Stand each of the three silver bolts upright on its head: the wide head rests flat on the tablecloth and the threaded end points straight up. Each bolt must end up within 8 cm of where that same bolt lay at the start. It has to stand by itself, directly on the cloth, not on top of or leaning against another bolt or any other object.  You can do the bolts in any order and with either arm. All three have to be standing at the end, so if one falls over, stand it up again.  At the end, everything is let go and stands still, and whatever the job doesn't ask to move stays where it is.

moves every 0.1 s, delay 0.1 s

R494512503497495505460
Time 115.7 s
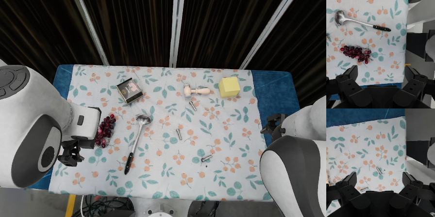C568 R572643277500600501490501401085e562561159 L445648282500600496493496400085e437561167

R488524505495491511460
R488534509494490513460
R490533510496491511467
R491524507498494508476
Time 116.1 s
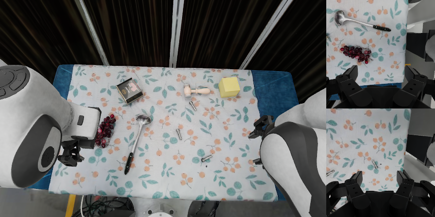C568 R568655279485599493504494400056e566557169 L445648282500600496493496400085e437561167

R492525506498494507485
R492530506498493508494
R491534507497494509500
R492534508498494509500
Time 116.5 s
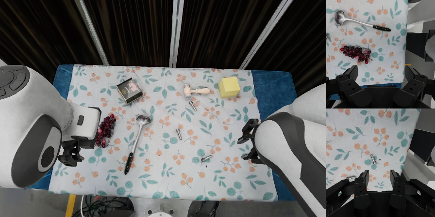C568 R565666281476596489513492401040e569554180 L445648282500600496493496400085e437561167

R492531507498493509500
R492531507499494509500
R492533507499494509500
R491533506499494509500
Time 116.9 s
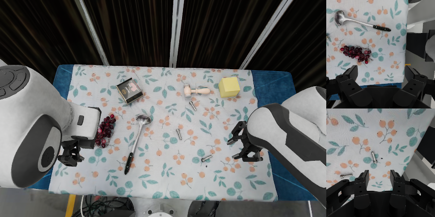C568 R561681283463591483525492403040e569553199 L445648282500600496493496400085e437561167

R492532505498494509500
R491532505499494510500
R490529504500494510500
R492526503499495508500
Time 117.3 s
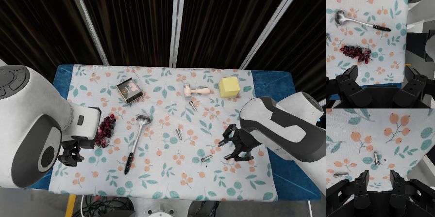C568 R558695284453585478534494406040e568556215 L445648282500600496493496400085e437561167

R494517503499497505500
R494513502500497505500
R493511499500497506500
R494512499500498506500
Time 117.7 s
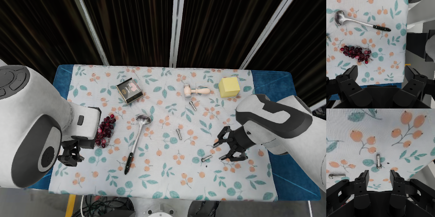C568 R555701284447581474539497408040e566559226 L445648282500600496493496400085e437561167

R496511501500498504500
R497507501500498503500
R496506500500498503500
R497507501500499503500
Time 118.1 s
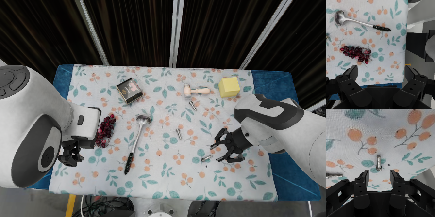C568 R554704284445579473542498409040e566561230 L445648282500600496493496400085e437561167

R497508500500499503500
R497507500500498503500
R498503501
hold
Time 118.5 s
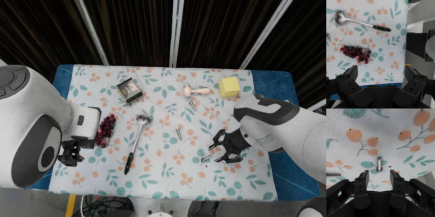C568 R553707283442577472544500410040e566562233 L445648282500600496493496400085e437561167

hold
hold
hold
R497506498
R495510497
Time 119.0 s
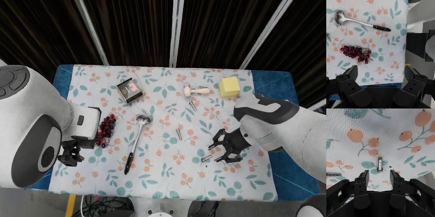C568 R552707283442576472544500410040e566563234 L445648282500600496493496400085e437561167

R494513496
R495510498
R496507499
R497507499
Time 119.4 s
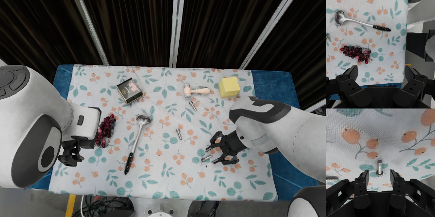C568 R550711282442576472544500410040e565564237 L445648282500600496493496400085e437561167

R497507498
R497507498500501499500
R497506499
R499504499
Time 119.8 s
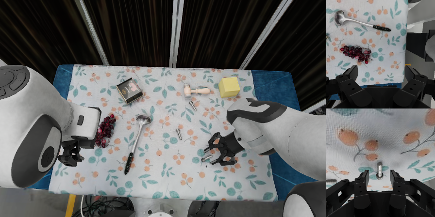C568 R549714281442577472543500410040e564565238 L445648282500600496493496400085e437561167

hold
hold
hold
R500500500500500500460
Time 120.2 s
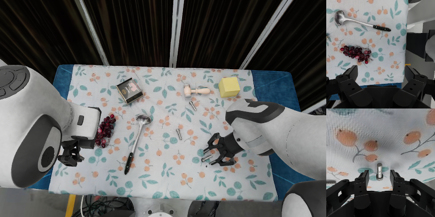C568 R549714281442577472543500410040e564565238 L445648282500600496493496400085e437561167

R500501500500500500460
R500501500500500500463
R500501500500500500472
R500500500500500500481
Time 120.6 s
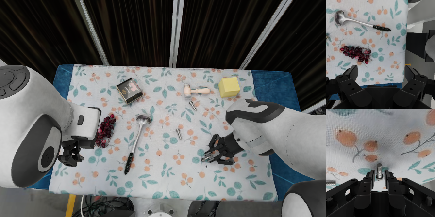C568 R549714281442577472543500410011e564565238 L445648282500600496493496400085e437561167

R500500500500500500489
R500500500500500500491
R500500500500500500491
R500493500497502495491
R500486501493504490491
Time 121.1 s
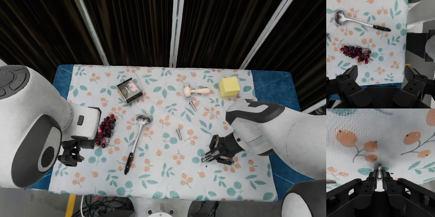C568 R549714281443577472541497409009e564565237 L445648282500600496493496400085e437561167

R498484500491505487491
R498489499491507486491
R502496497491507485491
R501495499491507484491
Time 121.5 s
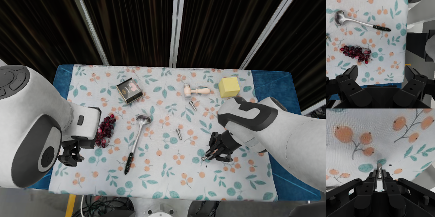C568 R548710282454582467531480407009e562562233 L445648282500600496493496400085e437561167

R499493500491507485491
R500494501492507485491
R501495500492507484491
R500496500493507484491
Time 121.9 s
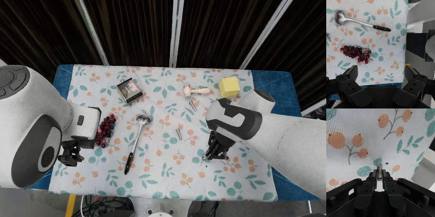C568 R548708282471587459511461409009e559562232 L445648282500600496493496400085e437561167

R499496500493507484491
R500497500493508484491
R501498501494508483491
R500498502495507483491
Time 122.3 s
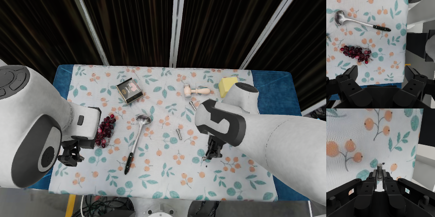C568 R548707282486587453490452413009e555562232 L445648282500600496493496400085e437561167

R500499501495507483491
R500499502495507483491
R501500502495507483491
R500499502496507483491
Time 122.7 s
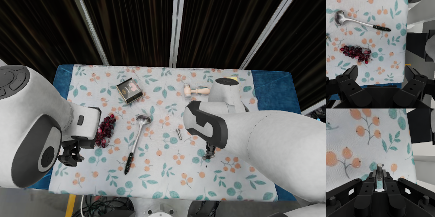C568 R547707282502585447468450419009e551564235 L445648282500600496493496400085e437561167

R500499502497507483491
R500500502497507482491
R500501501497507482491
R500501502498507482491
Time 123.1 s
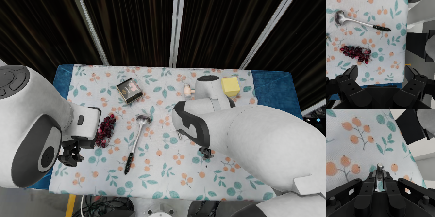C568 R547707282516580442447457427009e545568238 L445648282500600496493496400085e437561167

R501500502499506482491
R501500502499506482491
R500501502499506482491
R500502502499506482491
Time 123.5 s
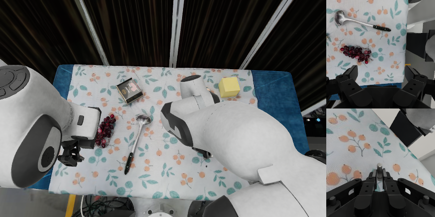C568 R547708283530572438431472434009e539573242 L445648282500600496493496400085e437561167

R501501502500505482491
R501501502501505482491
R501501501501505482491
R501501501501504481491
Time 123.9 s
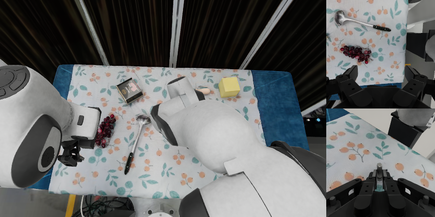C568 R547709283543563435420492440009e532579245 L445648282500600496493496400085e437561167

R501501502500502489491
R500500502
R502497502
R501497500
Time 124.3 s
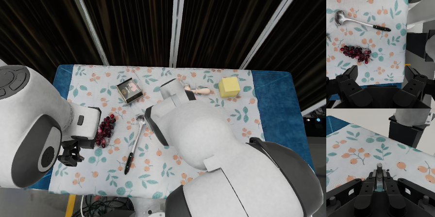C568 R547709283547558434419500442009e528583246 L445648282500600496493496400085e437561167

hold
hold
hold
hold
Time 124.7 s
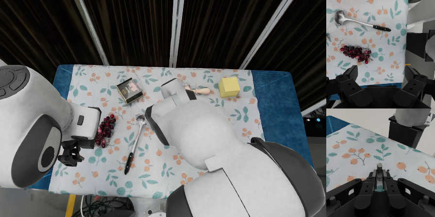C568 R547709283547558434419500442009e529582246 L445648282500600496493496400085e437561167

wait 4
R501503501
R500506501
R500509501
R500507500
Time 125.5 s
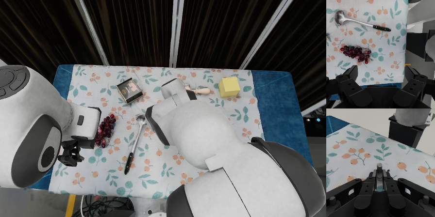C568 R547710283547558434419500442009e529583247 L445648282500600496493496400085e437561167

R499503501
hold
hold
hold
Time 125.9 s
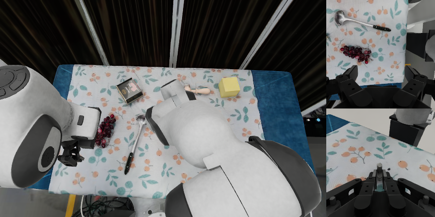C568 R547711283548558434419500441009e528583247 L445648282500600496493496400085e437561167

R499501500500500500531
R499501500500500500531
R500501500500500500530
R500501500500500500521
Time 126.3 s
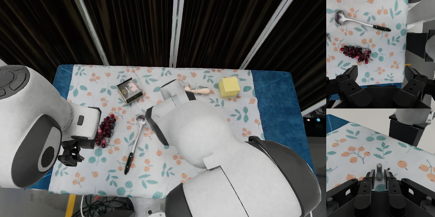C568 R547711283548558434419500441023e528583247 L445648282500600496493496400085e437561167

R500501500500500500513
hold
hold
hold
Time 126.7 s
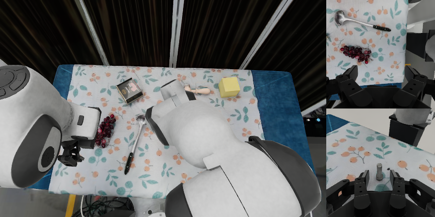C568 R547711283548558434419500441040e529582246 L445648282500600496493496400085e437561167

R494482506502500501500
R488463512503500501500
R486461512509501503500
R489477508515502505500
R493493503517502507500
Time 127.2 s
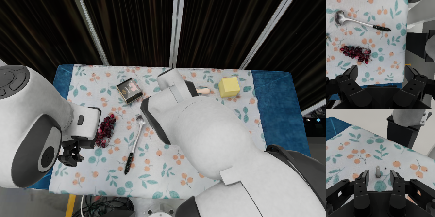C568 R541699288544566440418503443040e533576241 L445648282500600496493496400085e437561167

R492492503516502507500
R489490507517502507500
R489493507517502507500
R489497505516502507500
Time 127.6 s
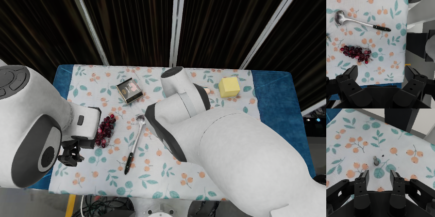C568 R536696292533585460415509448040e541564229 L445648282500600496493496400085e437561167

R489498506516502508500
R489500507516502508500
R489501506516503508500
R489504506516503508500
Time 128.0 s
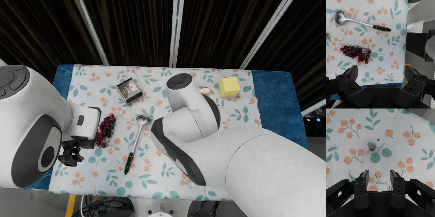C568 R531696295521596481412510454040e548559222 L445648282500600496493496400085e437561167

R488505507516503508500
R490507506516503508500
R490508506516503509500
R491509506516503509500
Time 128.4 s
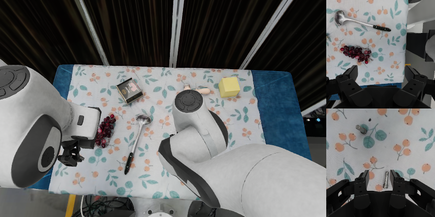C568 R526698299510599501409510461040e552557218 L445648282500600496493496400085e437561167

R492511506515502509500
R493512506514502509500
R495512506512502508500
R496510504509502506500
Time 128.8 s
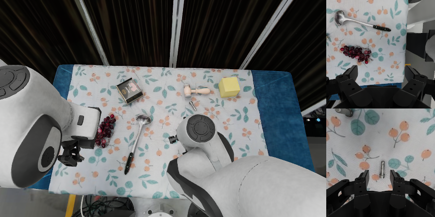C568 R523703302497597524406505467040e550558220 L445648282500600496493496400085e437561167

R497507503507501505500
R498507503506501504500
R500507502506501504500
R498507502506501504500
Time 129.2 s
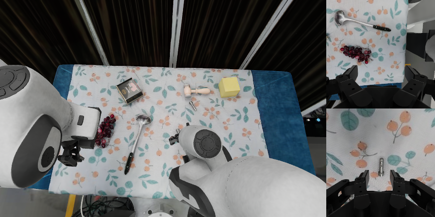C568 R522705303491594534405502469040e547560225 L445648282500600496493496400085e437561167

R497507502506501504500
R499505502504500503500
R499502500
hold
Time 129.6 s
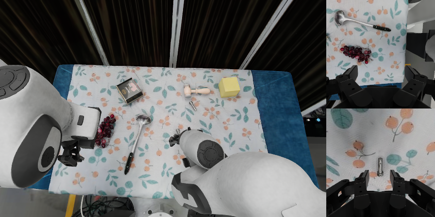C568 R521708304488591539405500470040e545563229 L445648282500600496493496400085e437561167

hold
hold
hold
hold
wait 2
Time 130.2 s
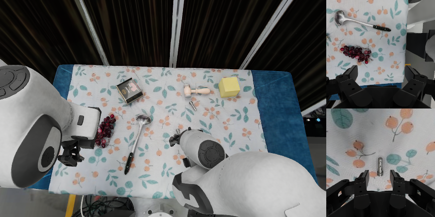C568 R521707304488591539405500470040e545563230 L445648282500600496493496400085e437561167

hold
R499506502
R498511503
R498514505
R498511505
R498507504
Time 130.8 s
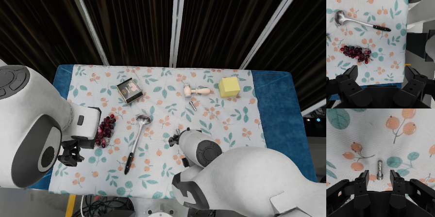C568 R521711305488591539405500469040e543565233 L445648282500600496493496400085e437561167

R498507503
R498509503
R499509503
R498506503
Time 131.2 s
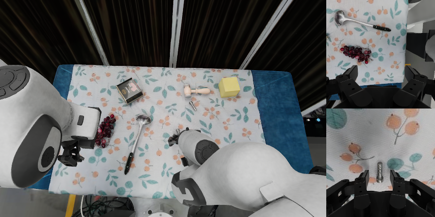C568 R520714305488591539405500469040e542567235 L445648282500600496493496400085e437561167

R498503502
R499501501
hold
hold
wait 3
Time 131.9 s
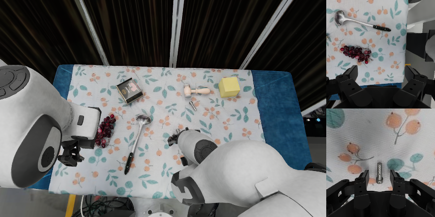C568 R520714306488591539405500470040e542568237 L445648282500600496493496400085e437561167

hold
hold
hold
R500501501500500500460
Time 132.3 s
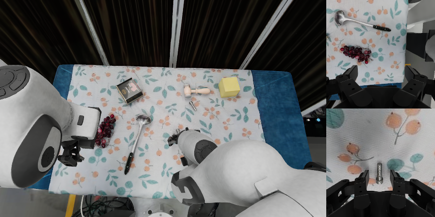C568 R520715306488591539405500470040e542568237 L445648282500600496493496400085e437561167

R500501500500500500460
R500501500500500500463
R500500500500500500472
R500500500500500500480
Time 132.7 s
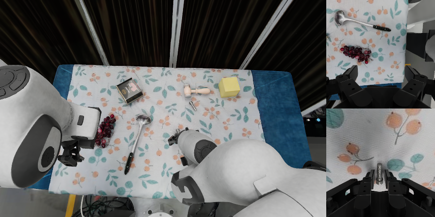C568 R520715306488591539405500470011e542568237 L445648282500600496493496400085e437561167

R500500500500500500489
R500500500500500500491
R500500500500500500491
R500492499494500498491
R500484498488500496491
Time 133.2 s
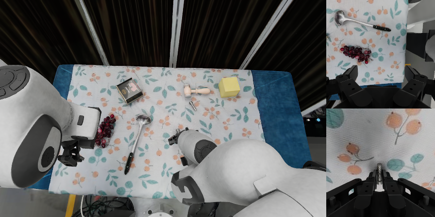C568 R520715306488592537405500470009e544567235 L445648282500600496493496400085e437561167

R500482498483500494491
R500487499483500494491
R500497497482500494491
R498495498482500494491
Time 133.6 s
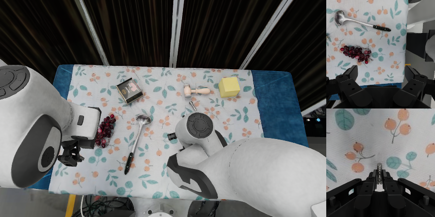C568 R520710305496599516405501470009e551562231 L445648282500600496493496400085e437561167

R498494498482500494491
R498495498482500494491
R498498498482500495491
R498498498482500495491
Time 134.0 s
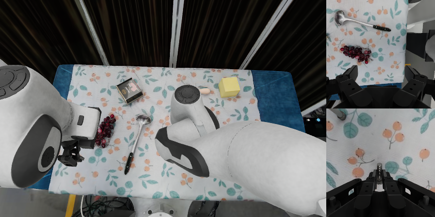C568 R520708303505599486405501470009e551565235 L445648282500600496493496400085e437561167

R498497498482500495491
R498497498482500494491e487517521
R497498498481500494491e486521524
R497499498482500494491
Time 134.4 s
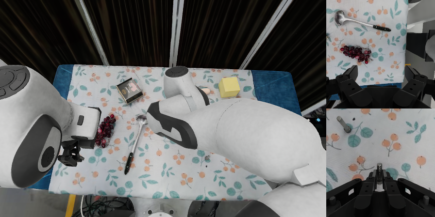C568 R520707302513591460405501470009e548572244 L445648282500600496493496400085e437561167

R497499499482500495491
R499499499482500495491
R498499499481500495491
R497500499482500494491
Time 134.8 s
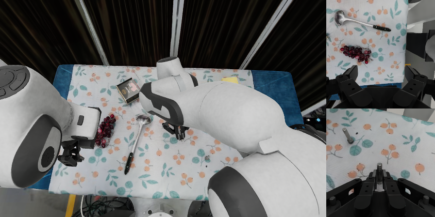C568 R520708301519578440405501470009e544582253 L445648282500600496493496400085e437561167

R497500499482500494491
R497499499482500494491
R496499500482500495491
R496500501482500495491
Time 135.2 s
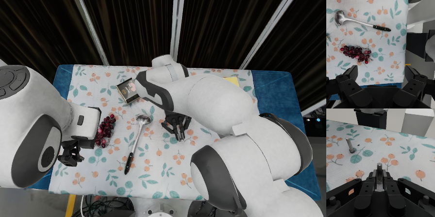C568 R520709300526555420405501470009e540602265 L445648282500600496493496400085e437561167

R496500501482500494491
R496500501482500494491
R496499502490500497491
R497498503
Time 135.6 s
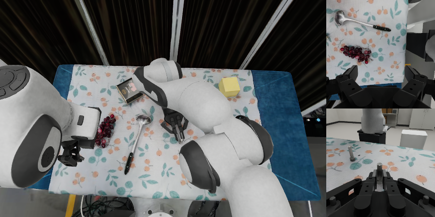C568 R520711300529533410405501470009e538621270 L445648282500600496493496400085e437561167

R497493501
R498494499
R498499498
R498499498
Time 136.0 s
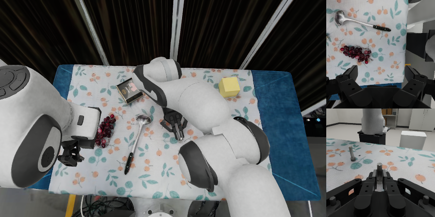C568 R520710300529534410405501470009e537624271 L445648282500600496493496400085e437561167

R498498499
R498498499
R498498499
R498498499
R498498499
R499498499
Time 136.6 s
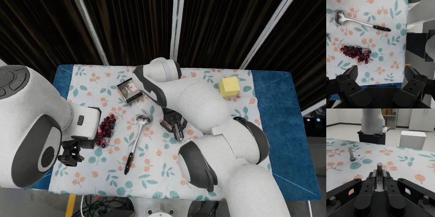C568 R519710300529534410405500470009e537624271 L445648282500600496493496400085e437561167

hold
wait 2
R500503500
R500506500
R500508500
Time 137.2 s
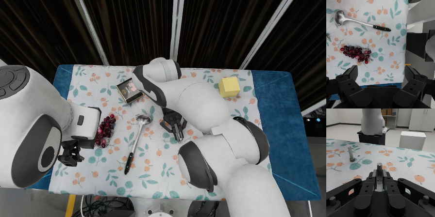C568 R519710300529534410405500470009e537624271 L445648282500600496493496400085e437561167

R500506501
R500502502
hold
hold
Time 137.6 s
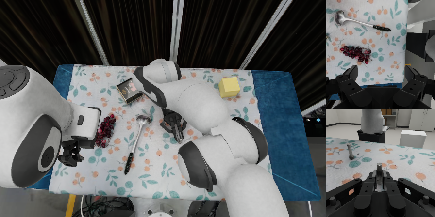C568 R519711300529534410405501470009e537625271 L445648282500600496493496400085e437561167

R500501500500500500531
R500501500500500500531
R500501500500500500529
R500501500500500500521
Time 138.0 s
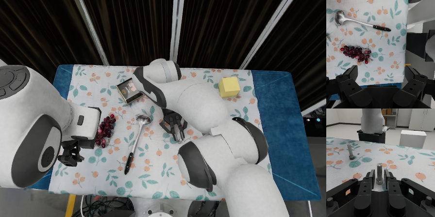C568 R519711300529534410405500470027e537625271 L445648282500600496493496400085e437561167

R500501500500500500513
hold
hold
hold
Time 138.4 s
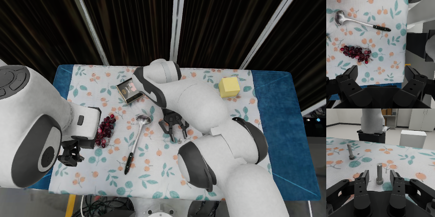C568 R520712300529534410405501470040e537624271 L445648282500600496493496400085e437561167

R499479509
R499458518
R502454522506499503500
R505468518511499506500
R510483511514499508500
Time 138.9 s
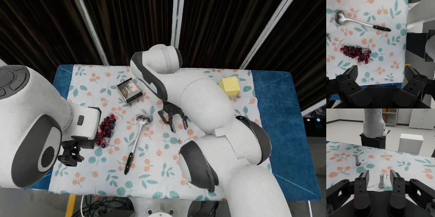C568 R519697307528540413405499469040e538619270 L445648282500600496493496400085e437561167

R510486510515499508500
R511489511517499509500
R511489510516499508500
R512493510516499508500
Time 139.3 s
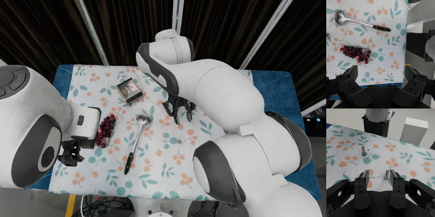C568 R523690314521566428406495468040e544595262 L445648282500600496493496400085e437561167

R513496511516499508500
R513498511517498508500
R513498511517498508500
R513501511517498508500
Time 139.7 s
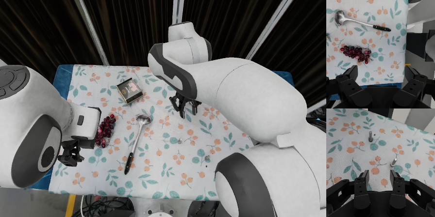C568 R528689321513584447407492464040e550580253 L445648282500600496493496400085e437561167

R513503510517498508500
R512506510517499507500
R510506510517499507500
R510509510517498508500
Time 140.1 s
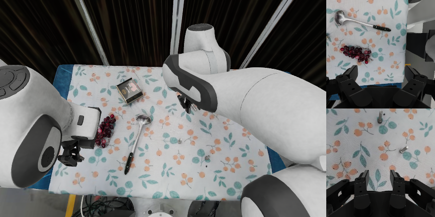C568 R533690327505595470409492460040e555570244 L445648282500600496493496400085e437561167

R510510509517498508500
R509512509517498507500
R507513509517498507500
R505515508517498507500
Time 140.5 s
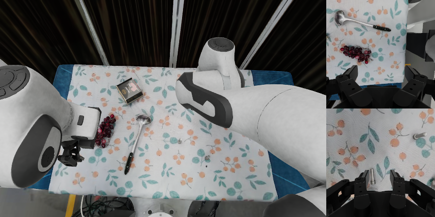C568 R537694331496600492410493456040e558566239 L445648282500600496493496400085e437561167

R505516507517497507500
R501516507516498507500
R500515505514498506500
R499512505511498504500
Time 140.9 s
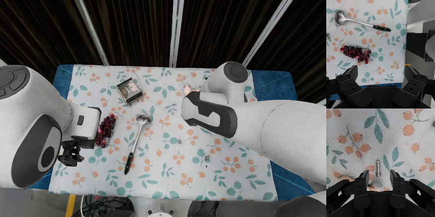C568 R539700335487598517412497452040e560566239 L445648282500600496493496400085e437561167

R498510503508499503500
R497507502506499503500
R498507501506499503500
R499507502506499502500
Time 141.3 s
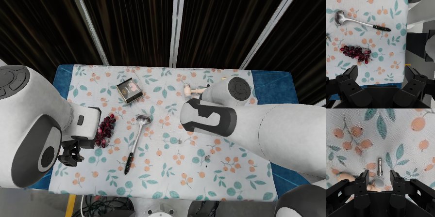C568 R539705337482594529413499451040e563568242 L445648282500600496493496400085e437561167

R497507502505499502500
R496507501505499502500
R498504501504499502500
hold
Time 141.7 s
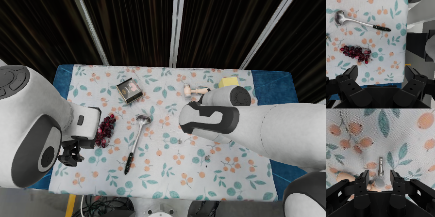C568 R539708338480591535413500450040e567570245 L445648282500600496493496400085e437561167

R498499499
R497498499
R498499499
R499499499
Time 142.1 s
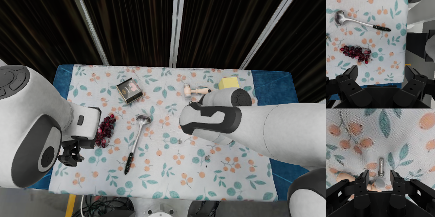C568 R539707338480591535413500450040e568571246 L445648282500600496493496400085e437561167

R499499499
R499499499
R499499499
R498499499
R499499499
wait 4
R498505500
R497510502
R497513503
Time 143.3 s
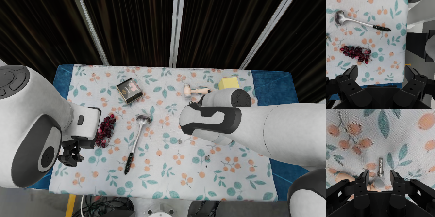C568 R538709338479591535414500450040e568572247 L445648282500600496493496400085e437561167

R497511505
R498508504
R498507503
R499509503500501500500
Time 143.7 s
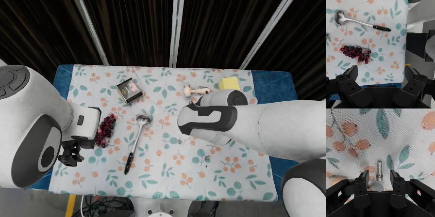C568 R537712339479591535414500450040e568574250 L445648282500600496493496400085e437561167

R499509503
R498506503
R498503502
R500501502
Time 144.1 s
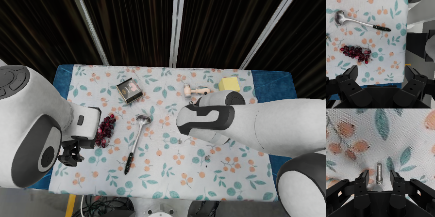C568 R537715339479591535413499450040e568576251 L445648282500600496493496400085e437561167

R500501502
hold
hold
hold
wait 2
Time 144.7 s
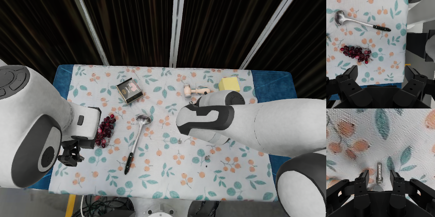C568 R537715339480591535413500450040e568576252 L445648282500600496493496400085e437561167

hold
hold
hold
R500501500500500500460
R500501500500500500460
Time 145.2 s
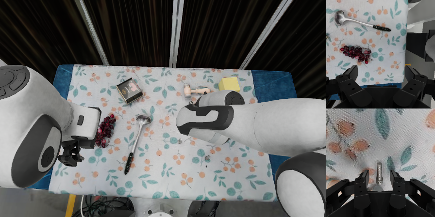C568 R537715340480591535413500450038e568576252 L445648282500600496493496400085e437561167

R500501500500500500463
R500500500500500500471
R500500500500500500480
R500500500500500500489
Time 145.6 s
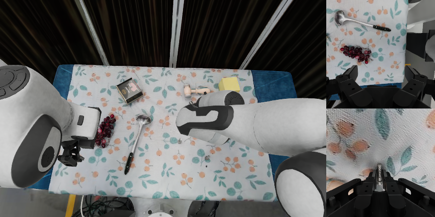C568 R537715340480591535413500450010e568576252 L445648282500600496493496400085e437561167

R500500500500500500490
R500500500500500500490
R500493499499505504490
R501486499499510508490
R501486498498513511490
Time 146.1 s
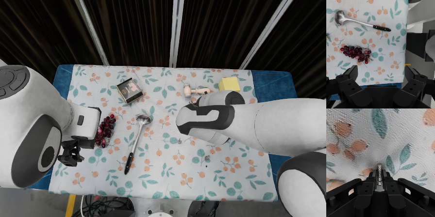C568 R537713340477590536410494457010e571576251 L445648282500600496493496400085e437561167

R502491496497514512490
R499495496497514512490
R499495498497514512490
R499495497497514512490
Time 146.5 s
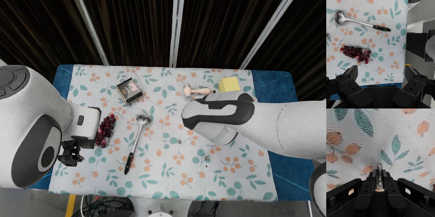C568 R537710339470588538405476479010e581576250 L445648282500600496493496400085e437561167

R499495497496513512490
R500496496496513512490
R500496497496513513490
R499495497496513513490
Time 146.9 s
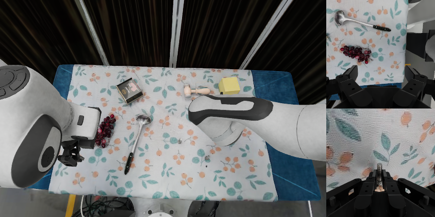C568 R537708338462584540409458501010e592580249 L445648282500600496493496400085e437561167

R500496496495513513490
R500496496494513512490
R499496497494513512490
R500497497494512513490
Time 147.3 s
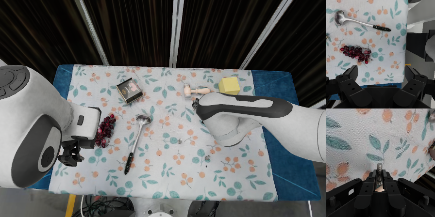C568 R538708337456580541419445520010e602584247 L445648282500600496493496400085e437561167

R500497496495512513490
R502497496494512513490
R500497496493512513490
R499497497493511513490
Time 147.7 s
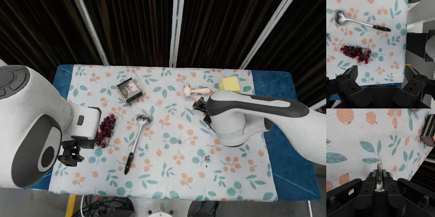C568 R538707336448574543440433543010e613592244 L445648282500600496493496400085e437561167

R499497497493511513490
R501498497493511513490
R500497497493510513490
R500497496492510513490
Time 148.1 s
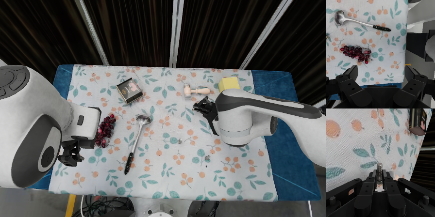C568 R538707335441568544462429559010e621598242 L445648282500600496493496400085e437561167

R500498496491510513490
R500498497492510513490
R500498498492510514490
R501499498491510514490
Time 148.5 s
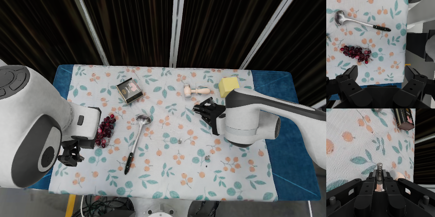C568 R538707333435562545487433573010e626604238 L445648282500600496493496400085e437561167

R501498498491509514490
R500497499491508513490
R499499499491508513490e505505495
R501500498490508513490
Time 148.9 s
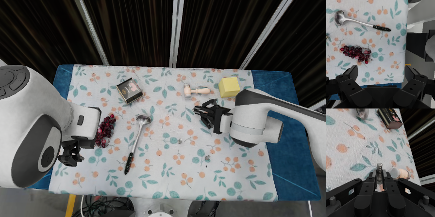C568 R538708332430555546508443581010e630609236 L445648282500600496493496400085e437561167

R501499499490508514490
R501499499490508514490
R501499498490508513490
R500500499489507513490
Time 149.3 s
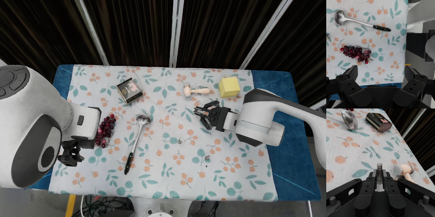C568 R539708331425547547531463587010e632610234 L445648282500600496493496400085e437561167

R499500500489506514490
R500500501489506514490
R501500500489506513490
R500500499489505513490
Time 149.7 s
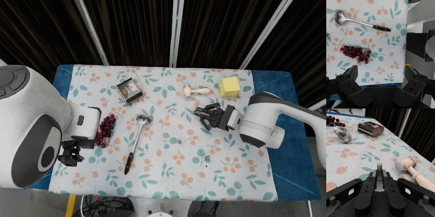C568 R538709331421539547545486588010e633611233 L445648282500600496493496400085e437561167

R500499500489505513490
R501499501494503507490e494490504
R500498501e493489505
R499497501
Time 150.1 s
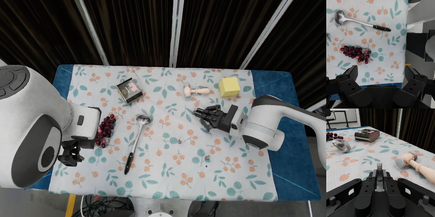C568 R539710331419534547550501586010e632611233 L445648282500600496493496400085e437561167

R499497501
R501498501
R501498501
R500498501
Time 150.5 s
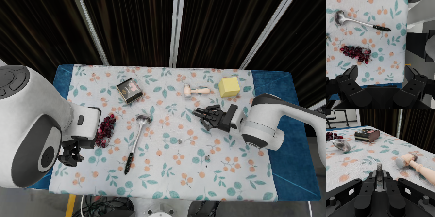C568 R539710331419534547550500587010e631609234 L445648282500600496493496400085e437561167

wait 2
R500502500
R499505500
R500507500
R500506501e494495507
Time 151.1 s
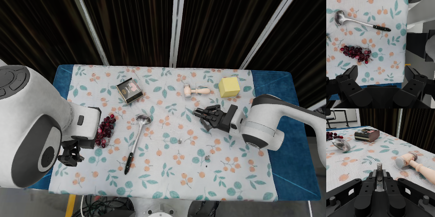C568 R539711331419534547550500586010e631609235 L445648282500600496493496400085e437561167

R500502501e493492506
hold
hold
hold
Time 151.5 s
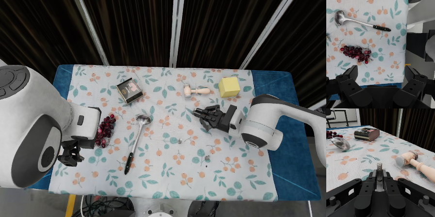C568 R538711331419534547550500587010e630608236 L445648282500600496493496400085e437561167

R501501500500500500530
R500501500500500500530
R499501500500500500530
R499500500500500500521
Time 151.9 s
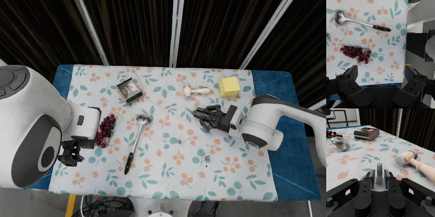C568 R539712331419534547550500586027e630608236 L445648282500600496493496400085e437561167

R500500500500500500513e497497502
hold
hold
hold
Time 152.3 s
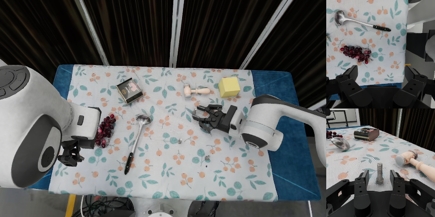C568 R539712331419534547550500586040e630608236 L445648282500600496493496400085e437561167

hold
hold
R507478496
R515456491
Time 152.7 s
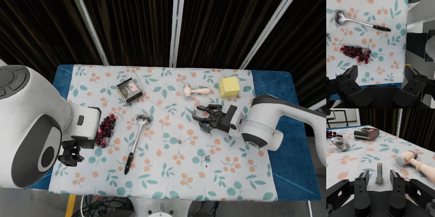C568 R539710331419534547550500586040e628603234 L445648282500600496493496400085e437561167

R518440488
R514443488e470432469
R504470494e476461487
R500492499
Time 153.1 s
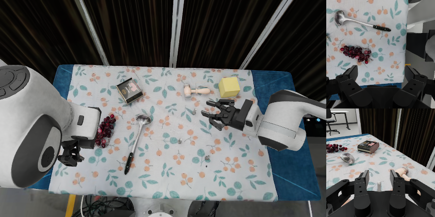C568 R545688328419534547550500586040e623586225 L445648282500600496493496400085e437561167

R497505500
R502504500
R502500500
hold
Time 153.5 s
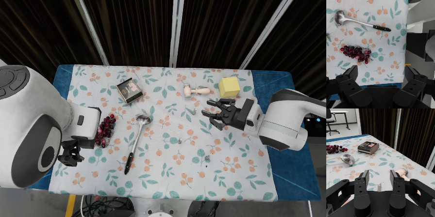C568 R545689328419534548551500586040e620583225 L445648282500600496493496400085e437561167

hold
hold
hold
hold
hold
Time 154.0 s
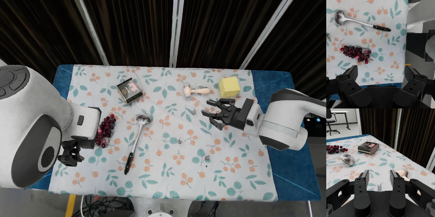C568 R545689328419534547550500586040e620583225 L445648282500600496493496400085e437561167

hold
hold
hold
hold
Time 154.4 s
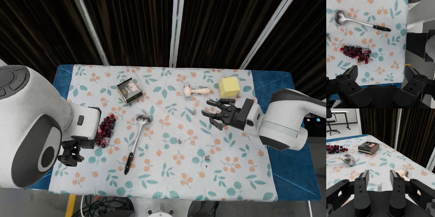C568 R545689328419534547550500586040e620583225 L445648282500600496493496400085e437561167

hold
hold
hold
hold
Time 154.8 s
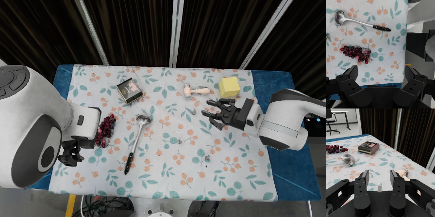C568 R545689328419534547550500586040e620583225 L445648282500600496493496400085e437561167

done
